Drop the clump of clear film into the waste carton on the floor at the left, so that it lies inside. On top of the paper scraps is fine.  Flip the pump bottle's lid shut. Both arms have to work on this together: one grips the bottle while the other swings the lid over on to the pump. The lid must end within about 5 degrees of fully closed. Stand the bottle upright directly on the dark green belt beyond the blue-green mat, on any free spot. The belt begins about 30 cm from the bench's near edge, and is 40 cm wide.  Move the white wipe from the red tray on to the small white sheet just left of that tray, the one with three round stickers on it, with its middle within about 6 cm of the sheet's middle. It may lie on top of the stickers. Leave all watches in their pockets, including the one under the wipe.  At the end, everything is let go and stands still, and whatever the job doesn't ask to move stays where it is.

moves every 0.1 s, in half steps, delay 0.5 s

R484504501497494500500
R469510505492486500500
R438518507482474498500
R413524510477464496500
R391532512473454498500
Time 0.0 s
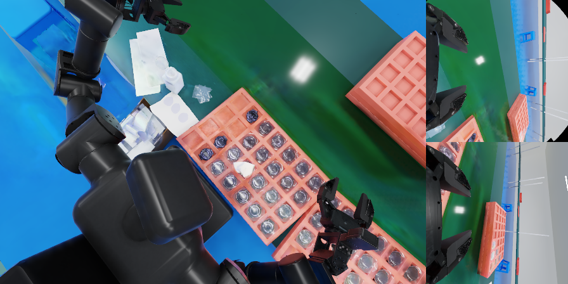C581 R610672249551527582585498448083e521697164 L482673393576558528535500406082e393669324

R381536513469450499500
R375538516468448498500
R372540516468446498500e556432439
R371540515468446498500e568428455
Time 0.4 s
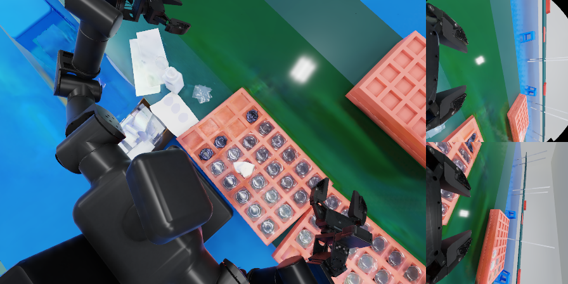C581 R599675251537535586593493463083e523693157 L482673393576558528535500406082e393669324

R375540513466448496500
R371538515468446498500
R371536515468446498500
R381534513470450498500
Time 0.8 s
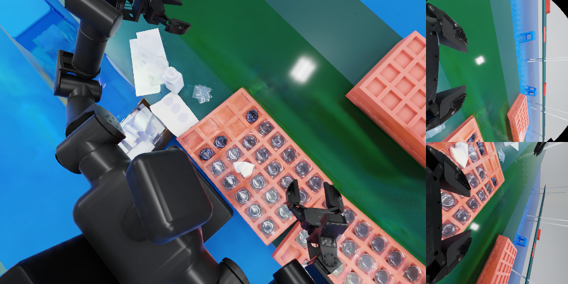C581 R574682254505554584599488502083e531682145 L482673393576558528535500406082e393669324

R388532512472452496500
R415526509479462498500e574456573
R439518505484472498500e553466560
R473510503490486498500
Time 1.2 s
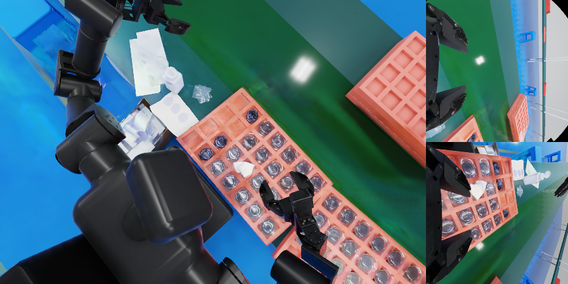C581 R548690256477572566591492540083e548669145 L482673393576558528535500406082e393669324

R483506502494492500500
R494502500
hold
hold
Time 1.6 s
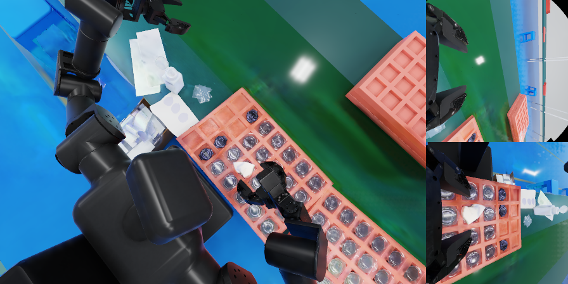C581 R530695258463581545576499565083e563661156 L482673393576558528535500406082e393669324

hold
R499510501500500500493
R497516503500500500493
R494528503499500501481
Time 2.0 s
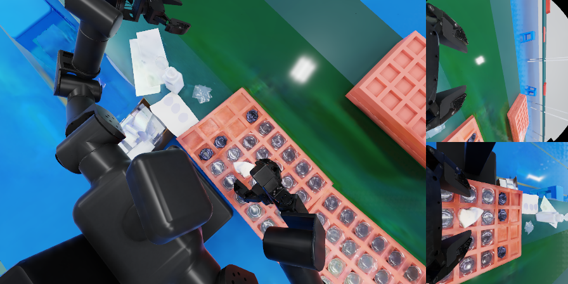C581 R528695259462582543575500567083e565660160 L482673393576558528535500406082e393669324

R494536503499502501483
R494542500499500501476e498492483
R496540498500500500483e499486482
R502530496499500499485
R499520496499500501491
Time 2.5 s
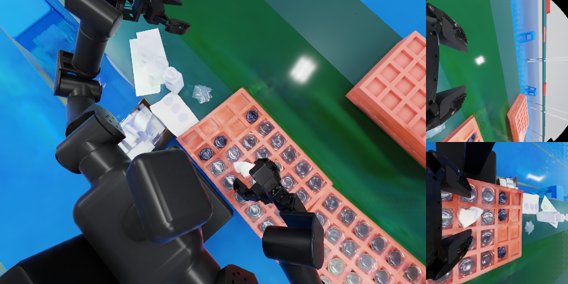C581 R528698259462582543575499566075e565660159 L482673393576558528535500406082e393669324

R500514497499500501489
R502512496500500500492
R502506496500500500485
R500504494499500501488
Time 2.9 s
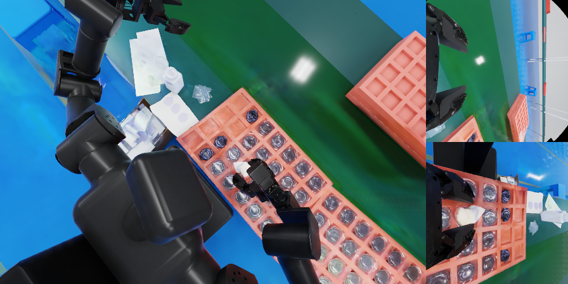C581 R528705260462582544575499566051e564659157 L482673393576558528535500406082e393669324

R502502496497502500473
R506502495499502499477
R507500496499502499482e506484495
R509498497499502499484e506484497
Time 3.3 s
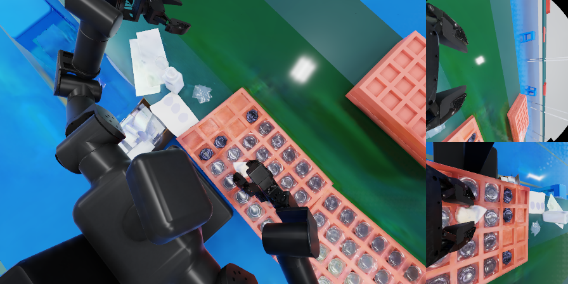C581 R528706259462581544575499567040e563659155 L482673393576558528535500406082e393669324

R506482500499500499484
R503466500500500500484
R501452504
R504446504
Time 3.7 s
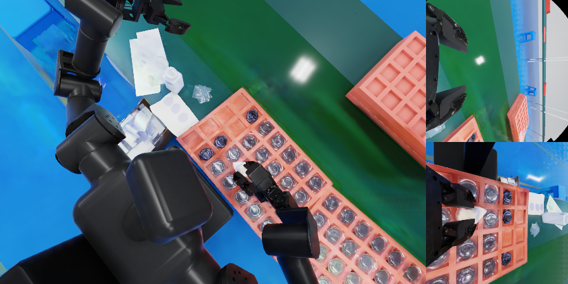C581 R527706259461582543575500566029e564658155 L482673393576558528535500406082e393669324

R503464506
R505484506e507488502
Re504488499
hold
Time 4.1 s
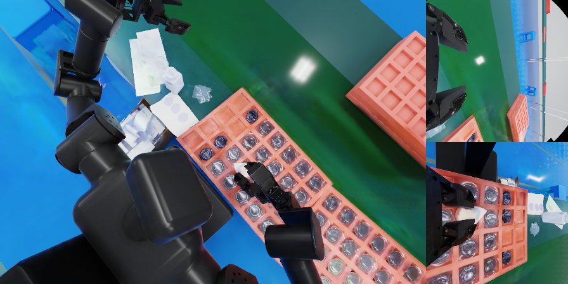C581 R528701258461582542575501566029e565656157 L482673393576558528535500406082e393669324

hold
hold
R486500511
R470500523501500501490
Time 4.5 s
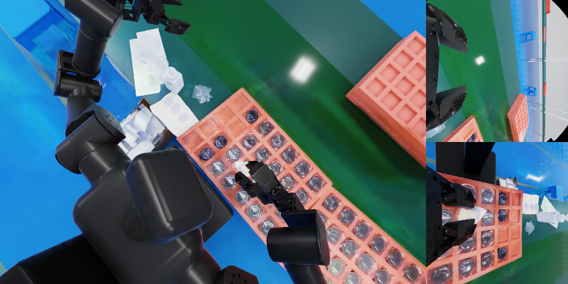C581 R528696259462582543575500566029e567656159 L482673393576558528535500406082e393669324

R435498545504498504490
R416498560507498504490e492568617
R395498572508498506490e499538630
R396498582507500507490
R391496594507500507490e489510640
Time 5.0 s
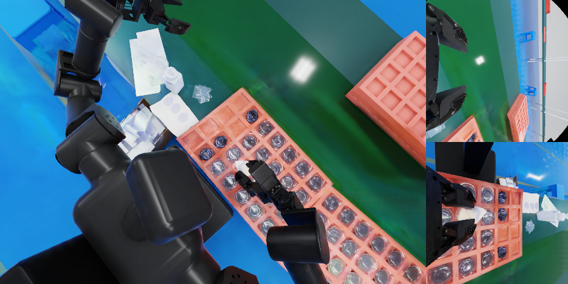C581 R526697261462582544575500566029e567659165 L482673393576558528535500406082e393669324

R378498598507498507490e467520643
R380500591507498507490
R384504581507498507490
R389508580505500509490
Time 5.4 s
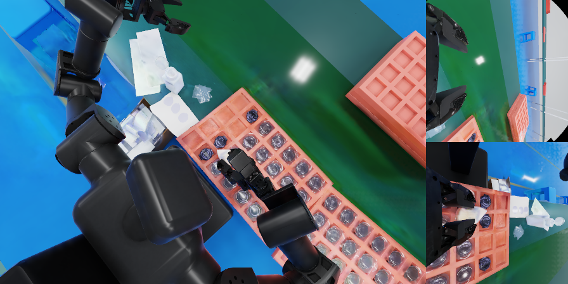C581 R505696276458577548575500566029e564668190 L482673393576558528535500406082e393669324

R390512579505500509490e457496579
R410528562503498506490e474488554
R436542549
R449554537
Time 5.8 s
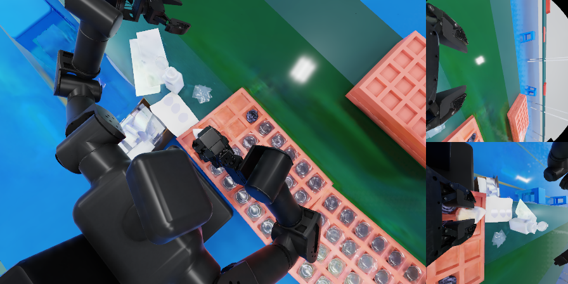C581 R482696295454572553575499566029e557671213 L482673393576558528535500406082e393669324

R457556533e490496518
R471552519e503490509
R485542514
R494522505
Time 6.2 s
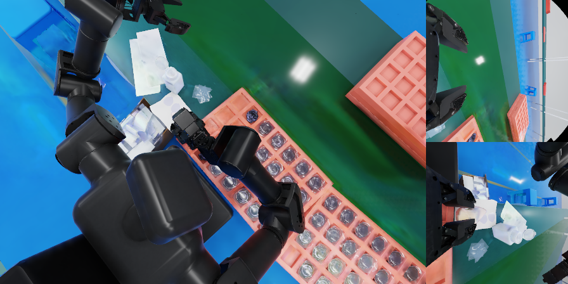C581 R466700308452569555575499566029e550672224 L482673393576558528535500406082e393669324

R497508500
hold
hold
hold
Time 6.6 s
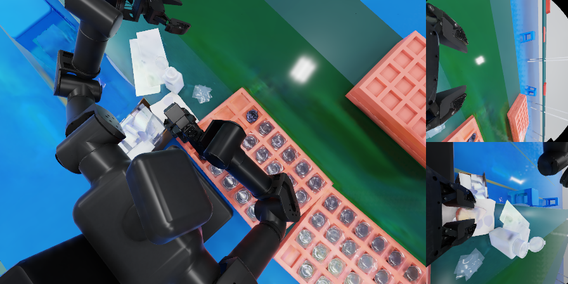C581 R460710313452569554575500566029e548672227 L482673393576558528535500406082e393669324

hold
R497498500501500501514 L483508499500508497500
L466516499499516496500
R499496499500500500515 L432536501497526494500
R501494499500500500509 L411546496499536490500
R507478499503504500511e511490500 L386562490498540489500
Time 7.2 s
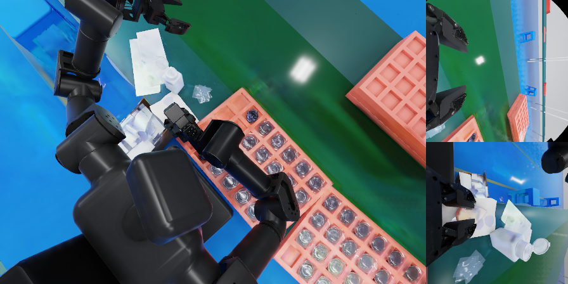C581 R460711313452569554575500566028e547672227 L482673393576558528535500406082e391669323

R513462499506510503508e514490495 L380568478496546487500
R532440502510516502519 L387566458496548487500
R547428503511520503516 L400560440496546487500
R577428515514526506515 L428548414498548486500
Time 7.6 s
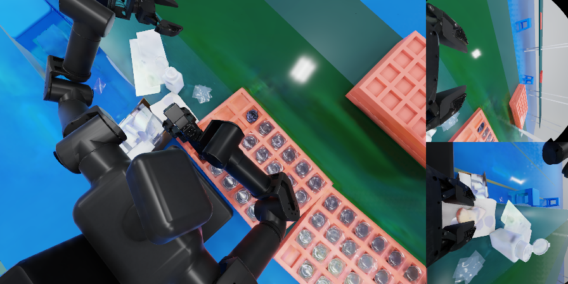C581 R460710312452569554575500566045e548672227 L469678391585552507509498400082e384668317

R604436526515532505509 L452540394496548484500e483494485
R621452535515536505508 L480526400496542487500e468472489
R621462538517534506505 L493520411496536493500
R628472536517534506506 L500512439497524497500
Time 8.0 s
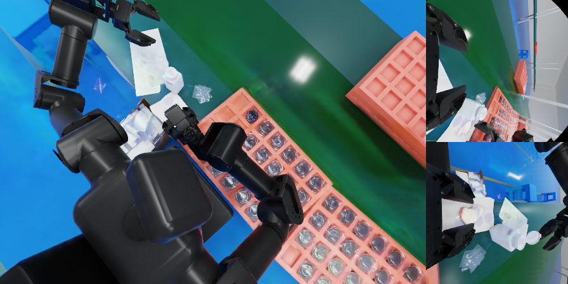C581 R465701312457566561581499559060e551671224 L450688382587544478477498403082e379668312

R625472536515534508500 L503508462499514499500
R625472536515534508506 L502504482499506499500e486472508
R628472536517534506500 L500502492e486466511
R625476533514534506506 L496506496
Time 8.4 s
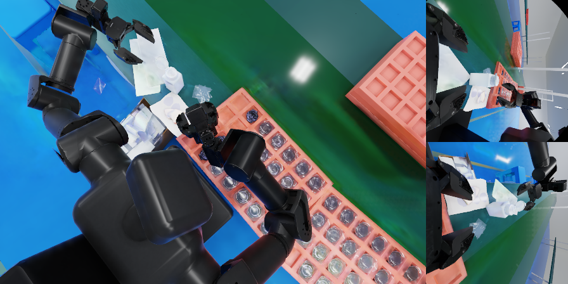C581 R488692318471558576592496538071e557672214 L444693363580535452448501414082e376666310

R618478532513532505500e492518477 L497506497
R597482527511526503500e489518486 Le493472510
R570486519508520506500 Le491466514
R541490511504510504500 L497504497
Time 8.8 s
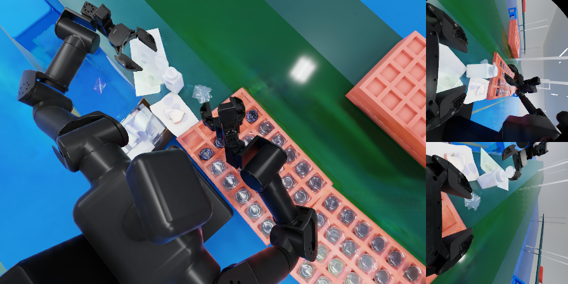C581 R513687325488547587599497515076e560673204 L445693358578534447444501417082e373662311

R525492506503506500500
R514492503
R508494503 Le497478511
R507494502 Le495478510
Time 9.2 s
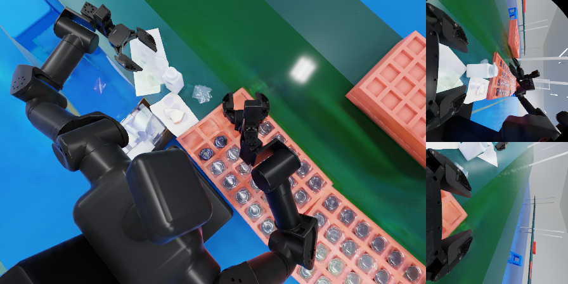C581 R531684330502541591600500497081e559675199 L445693358578534447443500418082e372658312

R506494500
R506494500
R504494502
R504496502
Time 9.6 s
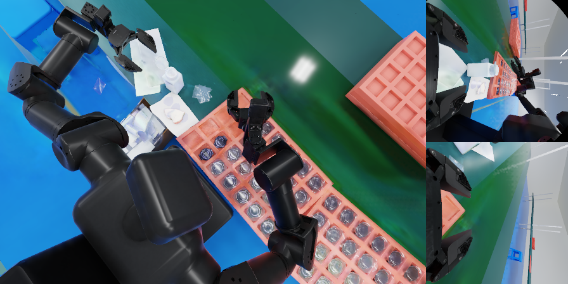C581 R533684331504541591600500495081e559676199 L445693358578533447444500417082e371656312

R503496500
hold
hold
hold
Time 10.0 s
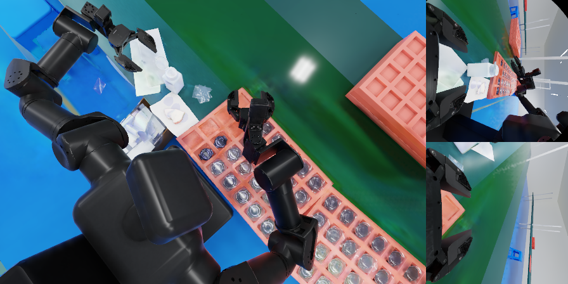C581 R534683331505540591600500495081e559676199 L445694358578534447443500418082e371654313

hold
L517508486500502500500
L538516473
L558528451501506501500
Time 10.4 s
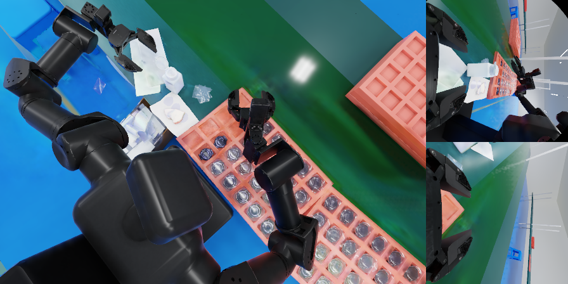C581 R534683331505540592600500495081e559675199 L445694357578534447443500417082e370654313

L571534438500506500500e497494500
L570532440e499494501
L558530445
L544524459
L536518469
L520508484500502500483
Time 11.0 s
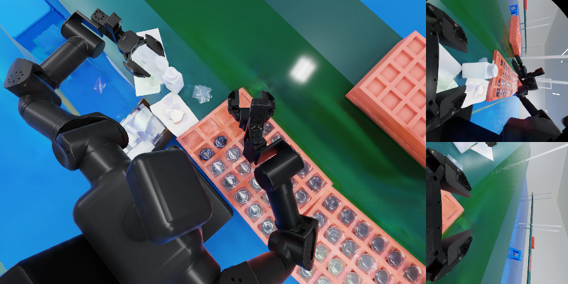C581 R534683331505540592600500495081e559675199 L456698350577534446442501418082e370654312

L507500493501502501483
L501498499501500501469
L500498500500500500476
L500498500500500500476
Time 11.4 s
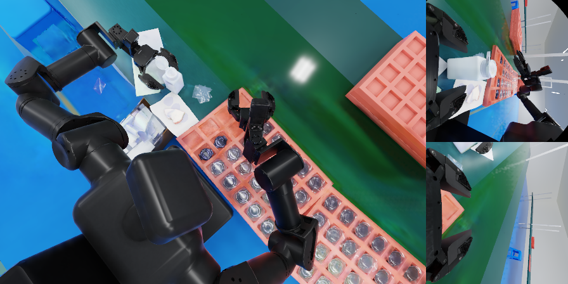C581 R534683331505540592600500495081e559675199 L466703342577534445442500419082e370654312

L500498500500500500485
L501486501500500500486
L500476500501500499486
L501456501
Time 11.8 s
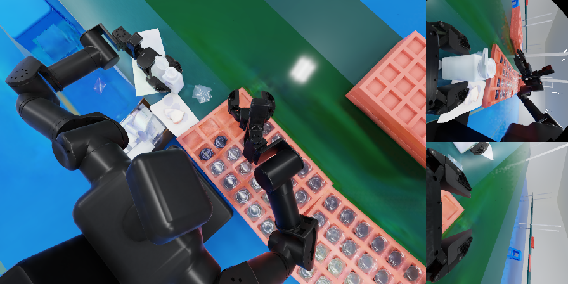C581 R534683331505540592600500495081e559675199 L467704341576534445441500419055e370654312

L500444500
L501460501
L501484501
hold
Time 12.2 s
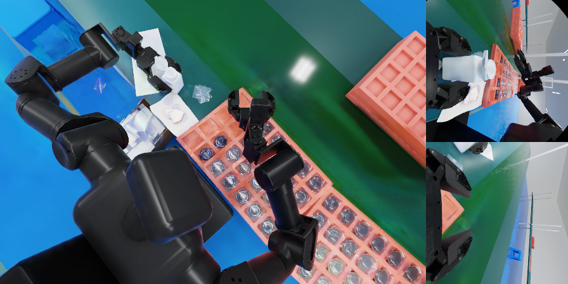C581 R534683331505540592600500495081e559675199 L467702341576535445441500419055e370654312

hold
hold
L518496505500496500490
L536498512500490500490
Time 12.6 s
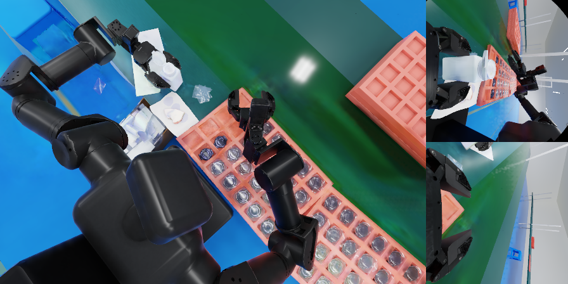C581 R534683331505540592600500495081e559675199 L467695341576534445441501419055e368652311

L570496522500480500490
L595496528500472500490
L615492532499468499490
L623492535499466499490
L628492534500466500490
L628492534500466500490e545498548
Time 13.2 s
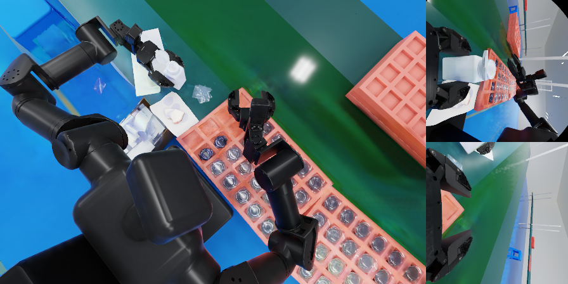C581 R534683331505540592600500495081e559675199 L474695345581535452449500414055e369651313

L628492534500464500490e555506550
L631490534501464499490
L614494527501472499490
L600502521500476497490
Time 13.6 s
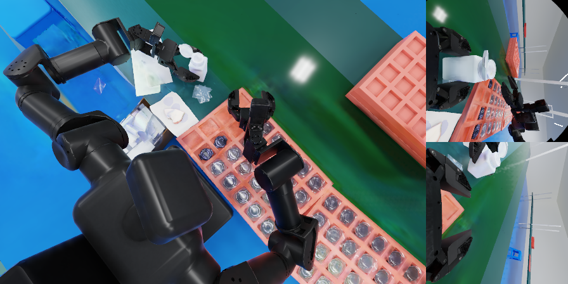C581 R534683331505540592600500495081e559675199 L502694355591534479477500403055e376651321

L577514518500488497490
L559522513
L538528514
L527526508
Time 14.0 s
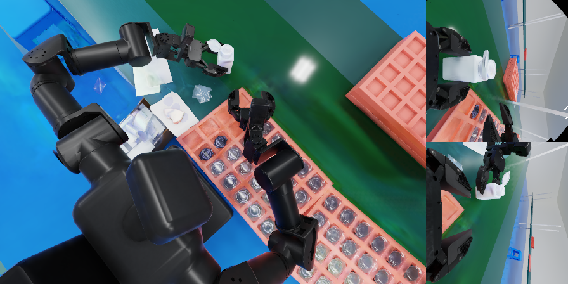C581 R534683331505540592600500495081e559675199 L523695361594535500500500400055e386655327

L513518505
L507510502
L504506502
L503508500
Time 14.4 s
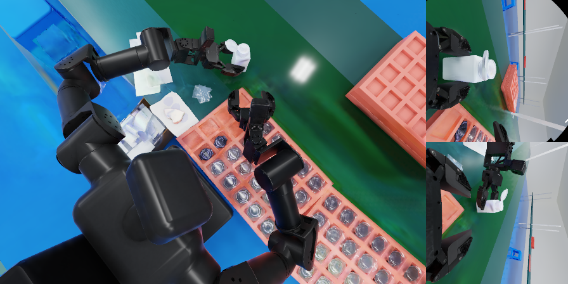C581 R534683331505540592600500495081e559675199 L535700364594535505506499400055e396666328

hold
hold
hold
hold
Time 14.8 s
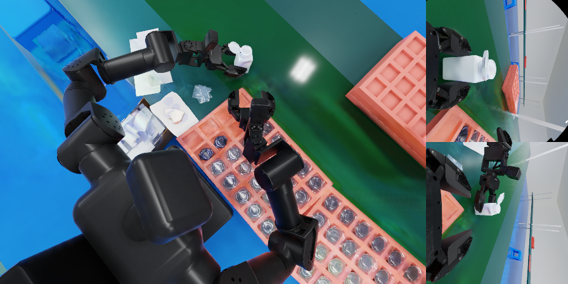C581 R534683331505540592600500495081e559675199 L537703365594535505506499400055e399669327

R497504520
R493506537
R481514567
R475518590
R476520608
R484520617496500501500
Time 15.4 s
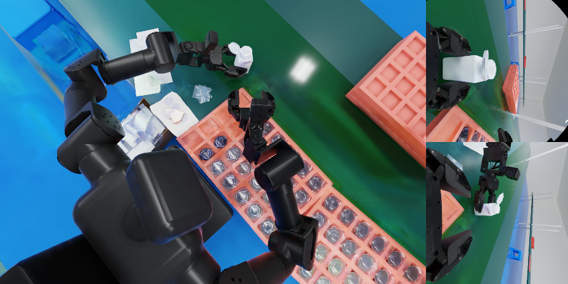C581 R535682333505540592600500494081e558675202 L537704365594534505506500400055e399669327

R491518604
R497512588
R504500565
R501484551
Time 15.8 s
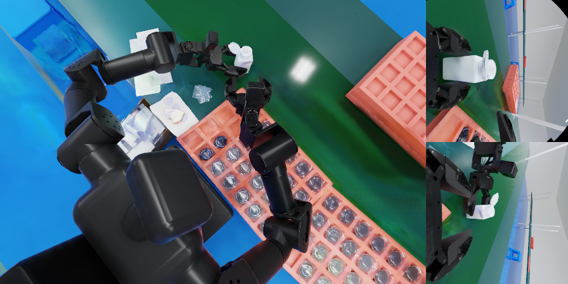C581 R531684350505539592600500495081e554674215 L537704365594534505506500400055e399669327

R512468527e513454526
R522460509e528454509
R544470500
R545484499
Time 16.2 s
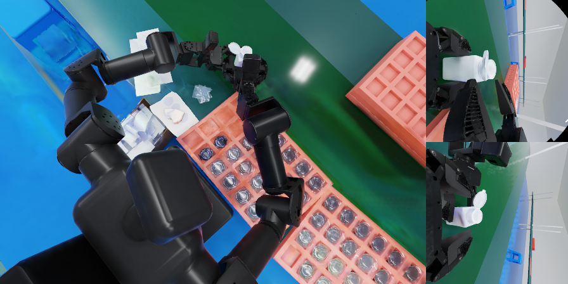C581 R530684369505541591600501495081e549667230 L537704365594534505506500400055e399669327

R550502497
R552506497
R550518497e523484484
R544528497e522488485
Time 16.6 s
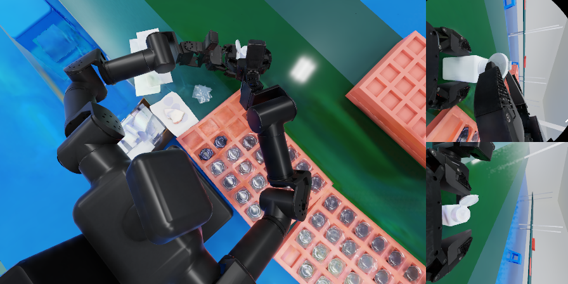C581 R534677371504540591600501495081e551661233 L537704365594534505506500400055e399669327

R523532498
R504530499
R494522500
R496522498
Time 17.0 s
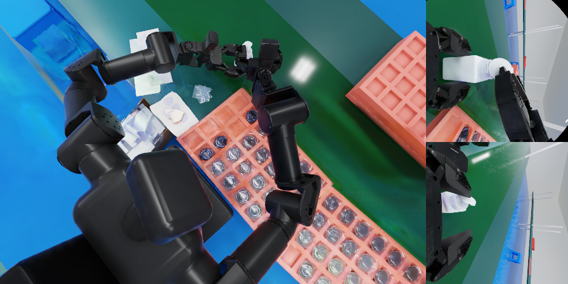C581 R543678371504540591600502495081e554659231 L537704365594534505506500400055e399669327

R496516498
R496514498e507488499
R496510498e510484499
R499506499
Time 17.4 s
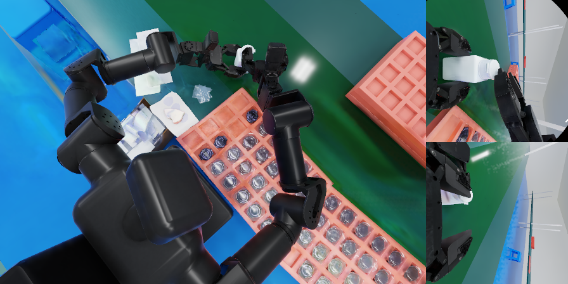C581 R546681370505540591600501494081e556658229 L537704365594534505506500400055e399669327

R500500497
R501496499
R500484489
R496474479
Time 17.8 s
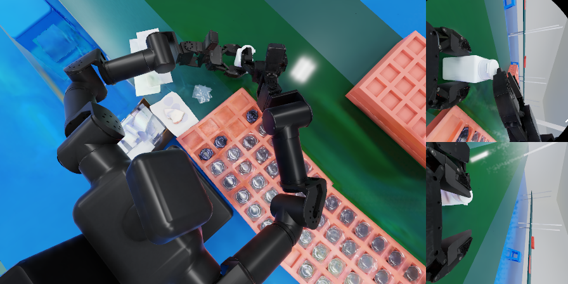C581 R546681371505540592600501494081e557657229 L537704365594534505506500400055e399669327

R497466453
R495466433e537494446
R496480455e525496463
R493494487
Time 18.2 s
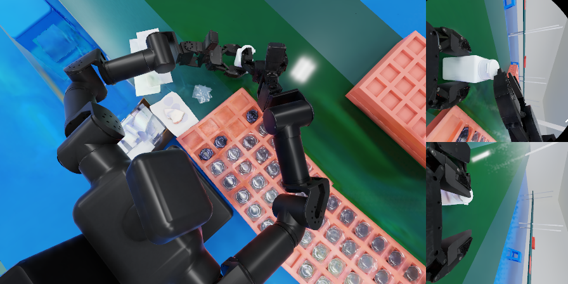C581 R546681369505541591600501494081e559655228 L537704365594534505506500400055e399669327

R492504500
R496506501
R494506500
R494504500
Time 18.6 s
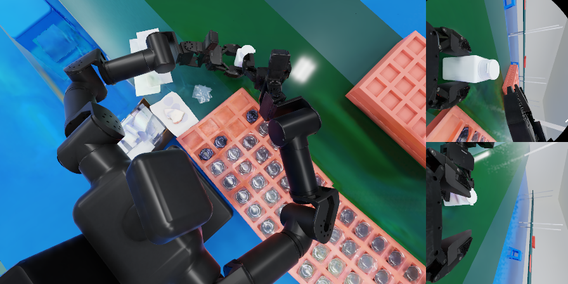C581 R547674360506541591600501494081e563655222 L537704365594534505506500400055e399669327

R497504500
R497504500
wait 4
R509498483500502500500 L500500500500500500514
R518496469501506499500
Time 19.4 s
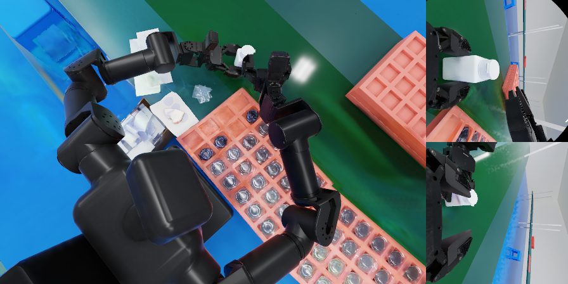C581 R546675360505541591600501494081e564655221 L537704365594534505506500400055e399669327

R540492438501510499500 L497498500500500500518
R551486417501512501500 L496496501500498500512
R565482397501514499500 L476490501501498499510
R564482390501514499500 L458482502501500499506
R567482385503516500500e513516391 L429480495500500506508
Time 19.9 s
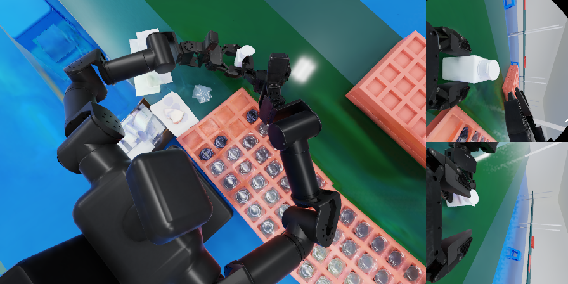C581 R547675357507541591600500493081e565655217 L537704365594534505505500400062e399669327

R566480386503516500500e505514391 L413478486500498511506
R564482387501514501500 L423490474499498534500
R567480390501514499500 L438506460496498554500
R555482413503512497500 L452500455498500557500
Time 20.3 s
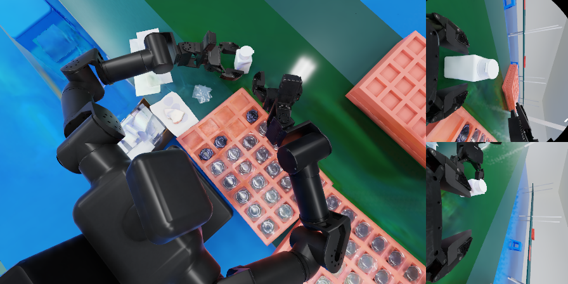C581 R559674337515541590599500483081e570657200 L533702364594534505505500400076e394664327

R539484433501510499500 L457496458498500557500
R521490461 L462494456497500555500
R515490481e495502480 L466488452497500555500
R506492492e496508493 L466488452497500555500
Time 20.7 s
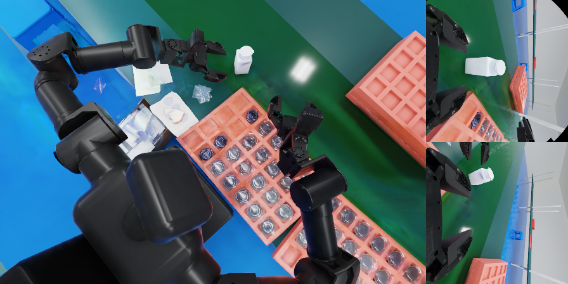C581 R573672314525541588596500473081e571656180 L517702358583555505508498400082e387651330

R504492496 L468490451495502556500
R501492501 L459498454495502559500e600404548
R501494501 L449502455495500565500e598388540
R503494500 L450500470498498559500e583400527
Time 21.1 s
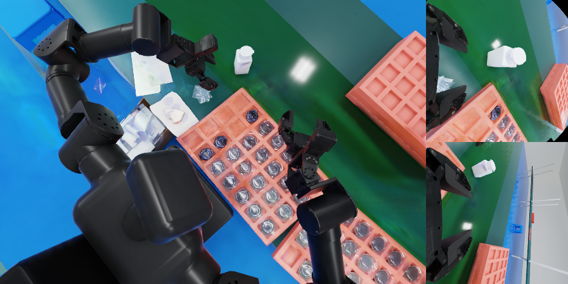C581 R578671305529541587595500469081e571653168 L505706350552585505512499401082e399649337

R503494500 L452500482501496551500e570412516
L469498496502496531500e542438510
L486498505501498513500
L497498506
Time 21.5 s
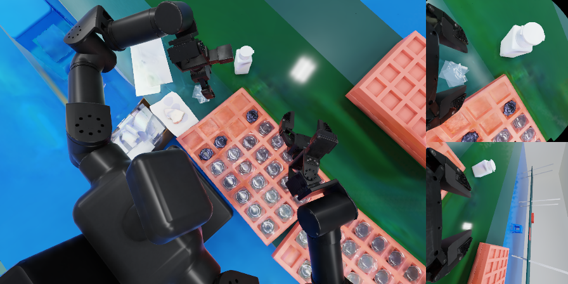C581 R578671304529541587595500469081e570654168 L500706339524597500510498401082e418644344

hold
hold
hold
L500520500
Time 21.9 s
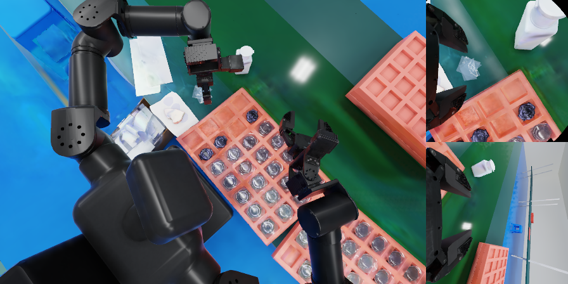C581 R578670304529541587595500469081e570654168 L494706336501600500512499401082e428632347

L500542500503500500500
L497552497
L499548496
L500540497e501510499
L503532497e503502500
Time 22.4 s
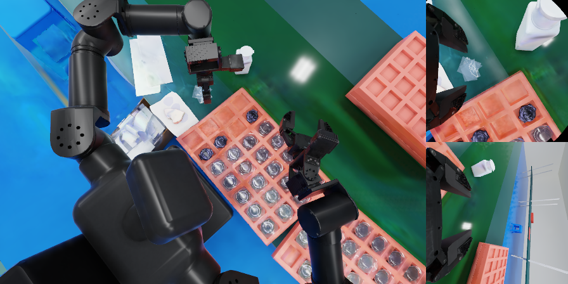C581 R578670304529541587595500469081e570654168 L494707337501600500512500401082e428633347

L500518503
L500512500
L500512500
L501510499
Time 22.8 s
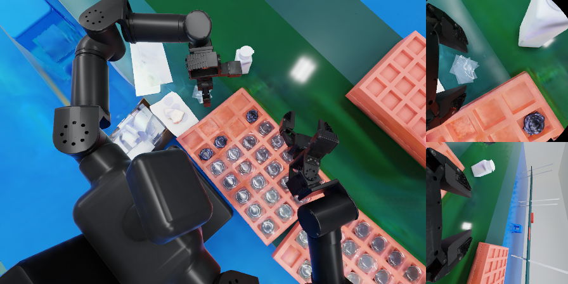C581 R578670304529541587595500469081e570654168 L494717336500600500512500401082e428637346

L500502500500502500492e503484503
L499496499500502500492e503476503
L496492501501500501484
L497490503501500501487
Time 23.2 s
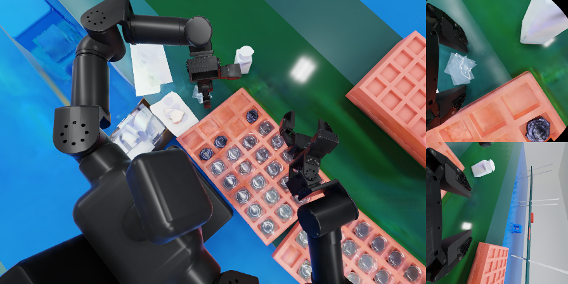C581 R578670304529541587595500469081e570654168 L494719337501600501512501401083e428637346

L497494506501500501490
L496500504501500501495
L496490504
L496476504e499470501
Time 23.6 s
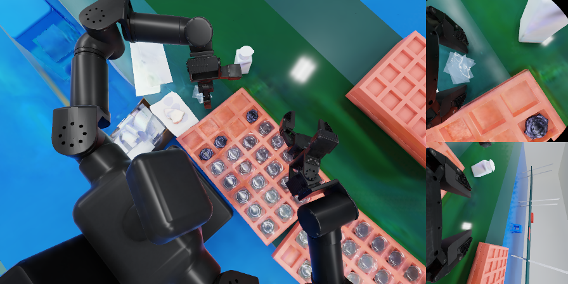C581 R578670304529541587595500469081e570654168 L494718336501600500511500401077e428635346

L500448503e499452501
L503428503
L501452504
L500484503
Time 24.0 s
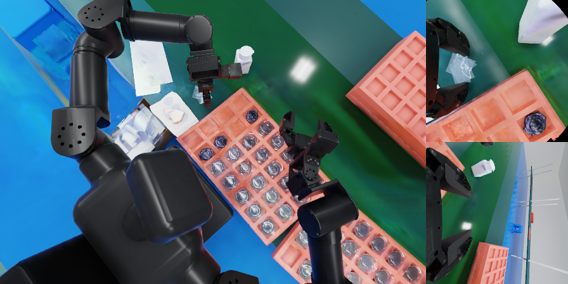C581 R578670304529541587595500469081e570654168 L494717336500600501511501401068e428632347

hold
hold
hold
hold
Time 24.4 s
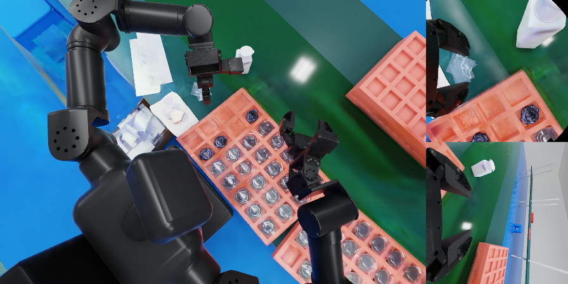C581 R578670304529541587595500469081e570654168 L494706336501600501511500401067e428626347

L480498497499496493500
L461496493498492489500
L427494489496484479500
L404492483495480472500
L383490484494478467500
L376486482495476463500
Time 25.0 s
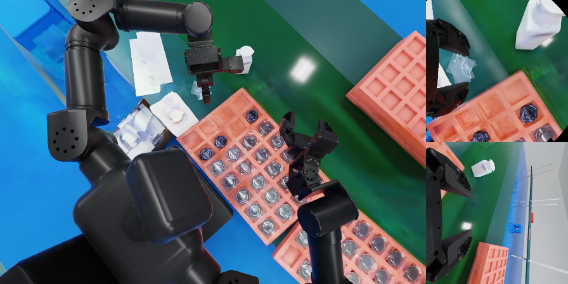C581 R578670304529541587595500469081e570654168 L493706336502600500511500401067e422626346

L369486483495474472500
L368486482493474484500
L373486485493474490500
L372488483493474493500e422500332
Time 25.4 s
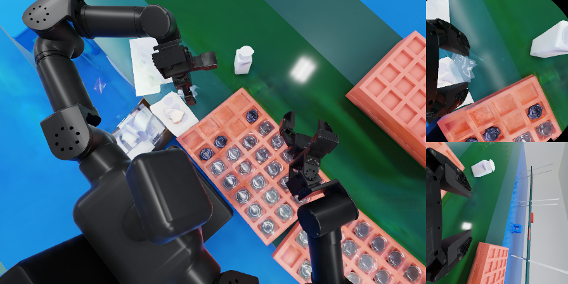C581 R578670304529541587595500469081e570654168 L475705332521598497523492403067e393628335

L373486485493474493500e443500329
L366486486493474496500
L369498483493474496500
L375508484495474494500e503460340
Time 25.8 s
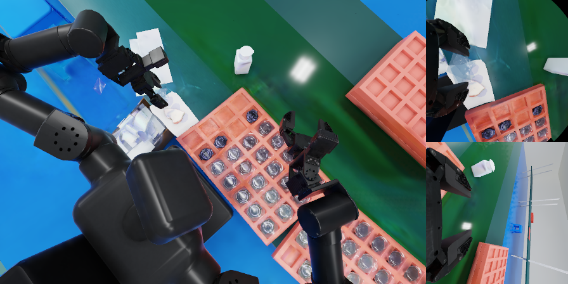C581 R578670304529541587595500469081e570654168 L448702328535594496538482409067e362629305

L380538478494480500500e512428367
L374568465491484508500
L408596463494490511500
L429612463497496517500
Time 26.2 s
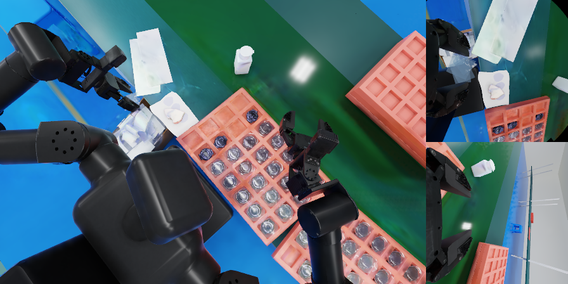C581 R578670304529541587595500469081e570654168 L422700324540591496552474419067e353629273

L453622465498500516500
L461626468498500516500
L473628471498500516500e492534529
L480630475498500516500e492546538
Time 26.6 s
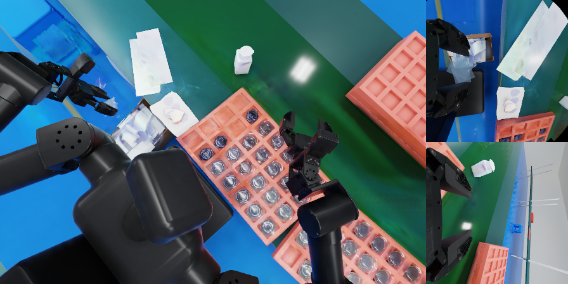C581 R578670304529541587595500469081e570654168 L399712320538592500561474425067e354624253

L485632478497500514500
L492634486498500516500
L500634492498500516500
L504634493500500514500
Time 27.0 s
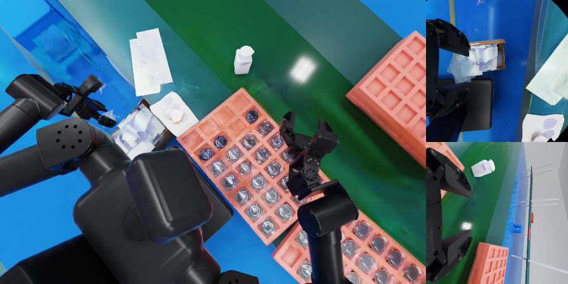C581 R578670304529541587595500469081e570654168 L390741315525597500565484425067e354631254

L506632497500502514500
L506630497500502514500
L508608500500502511500
L507588499498500510500
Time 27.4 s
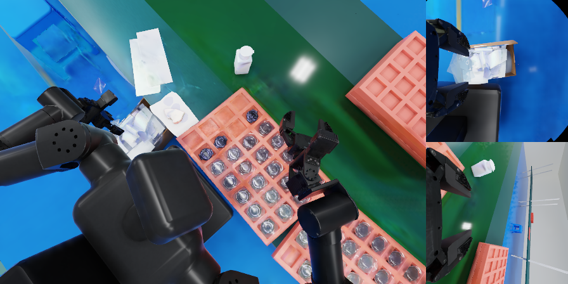C581 R578670304529541587595500469081e570654168 L387764313514599500566490426067e355643261

L506554503501500507500
L506530503
L500512500
L497504500
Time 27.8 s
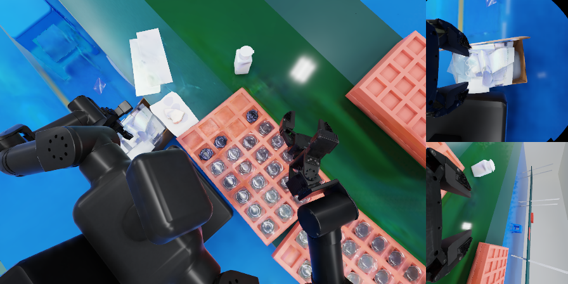C581 R578670304529541587595500469081e570654168 L386789312504600500567497425067e360660268

hold
hold
L497500500500500500515
L499500501500500500515
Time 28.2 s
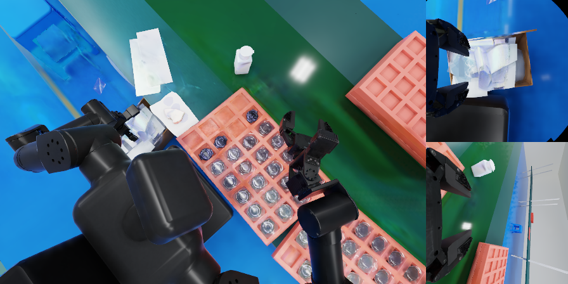C581 R578670304529541587595500469081e570654168 L387797312501600500567500425067e363667270

L499494501500500500512
L497488500499500501506
L499462501
L500440503
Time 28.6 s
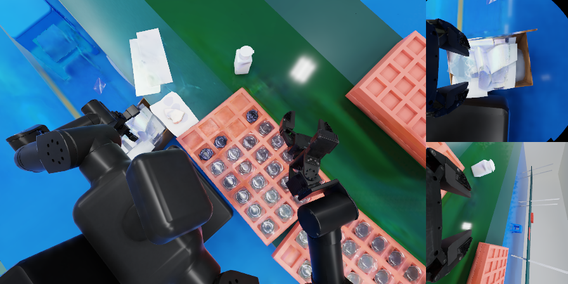C581 R578670304529541587595500469081e570654168 L387797312501600500567500425069e363667270

L498424504
L497416503
L497436503
L496458504
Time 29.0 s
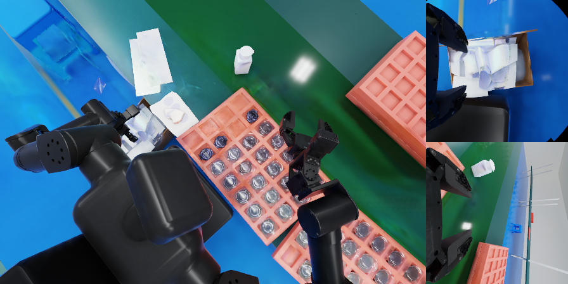C581 R578670304529541587595500469081e570654168 L387794312500600499567499425082e362665270

L497480500
L500492500
hold
hold
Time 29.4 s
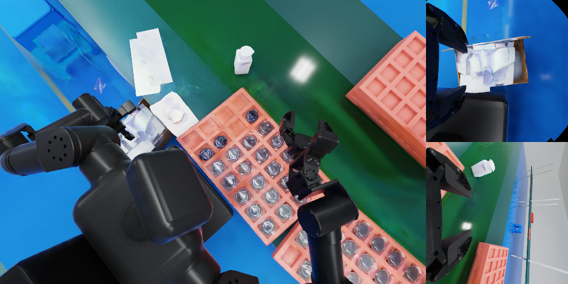C581 R578670304529541587595500469081e570654168 L387779312500600500566500425082e359658267

hold
hold
hold
hold
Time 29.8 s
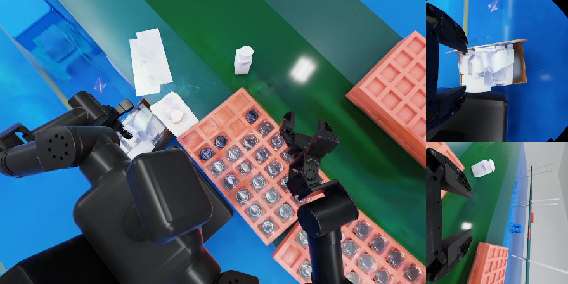C581 R578670304529541587595500469081e570654168 L387777312500600500567500425082e358656266

hold
hold
hold
hold
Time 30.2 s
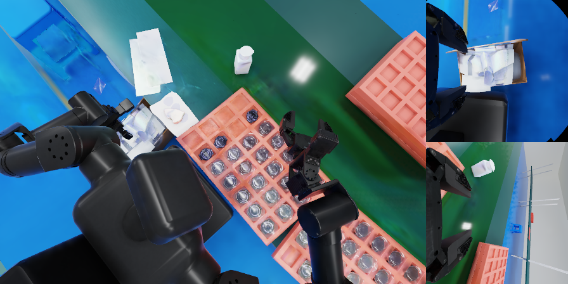C581 R578670304529541587595500469081e570654168 L387777312500600500567500425082e358656266

hold
hold
hold
hold
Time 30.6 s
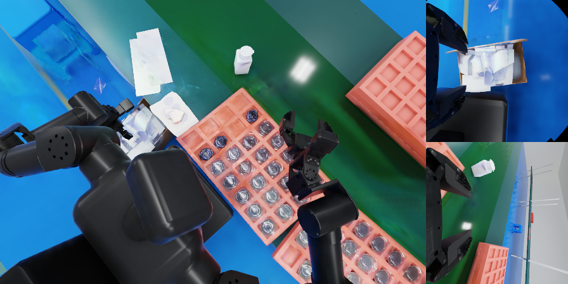C581 R578670304529541587595500469081e570654168 L387777312500600500567500425082e358656266

done
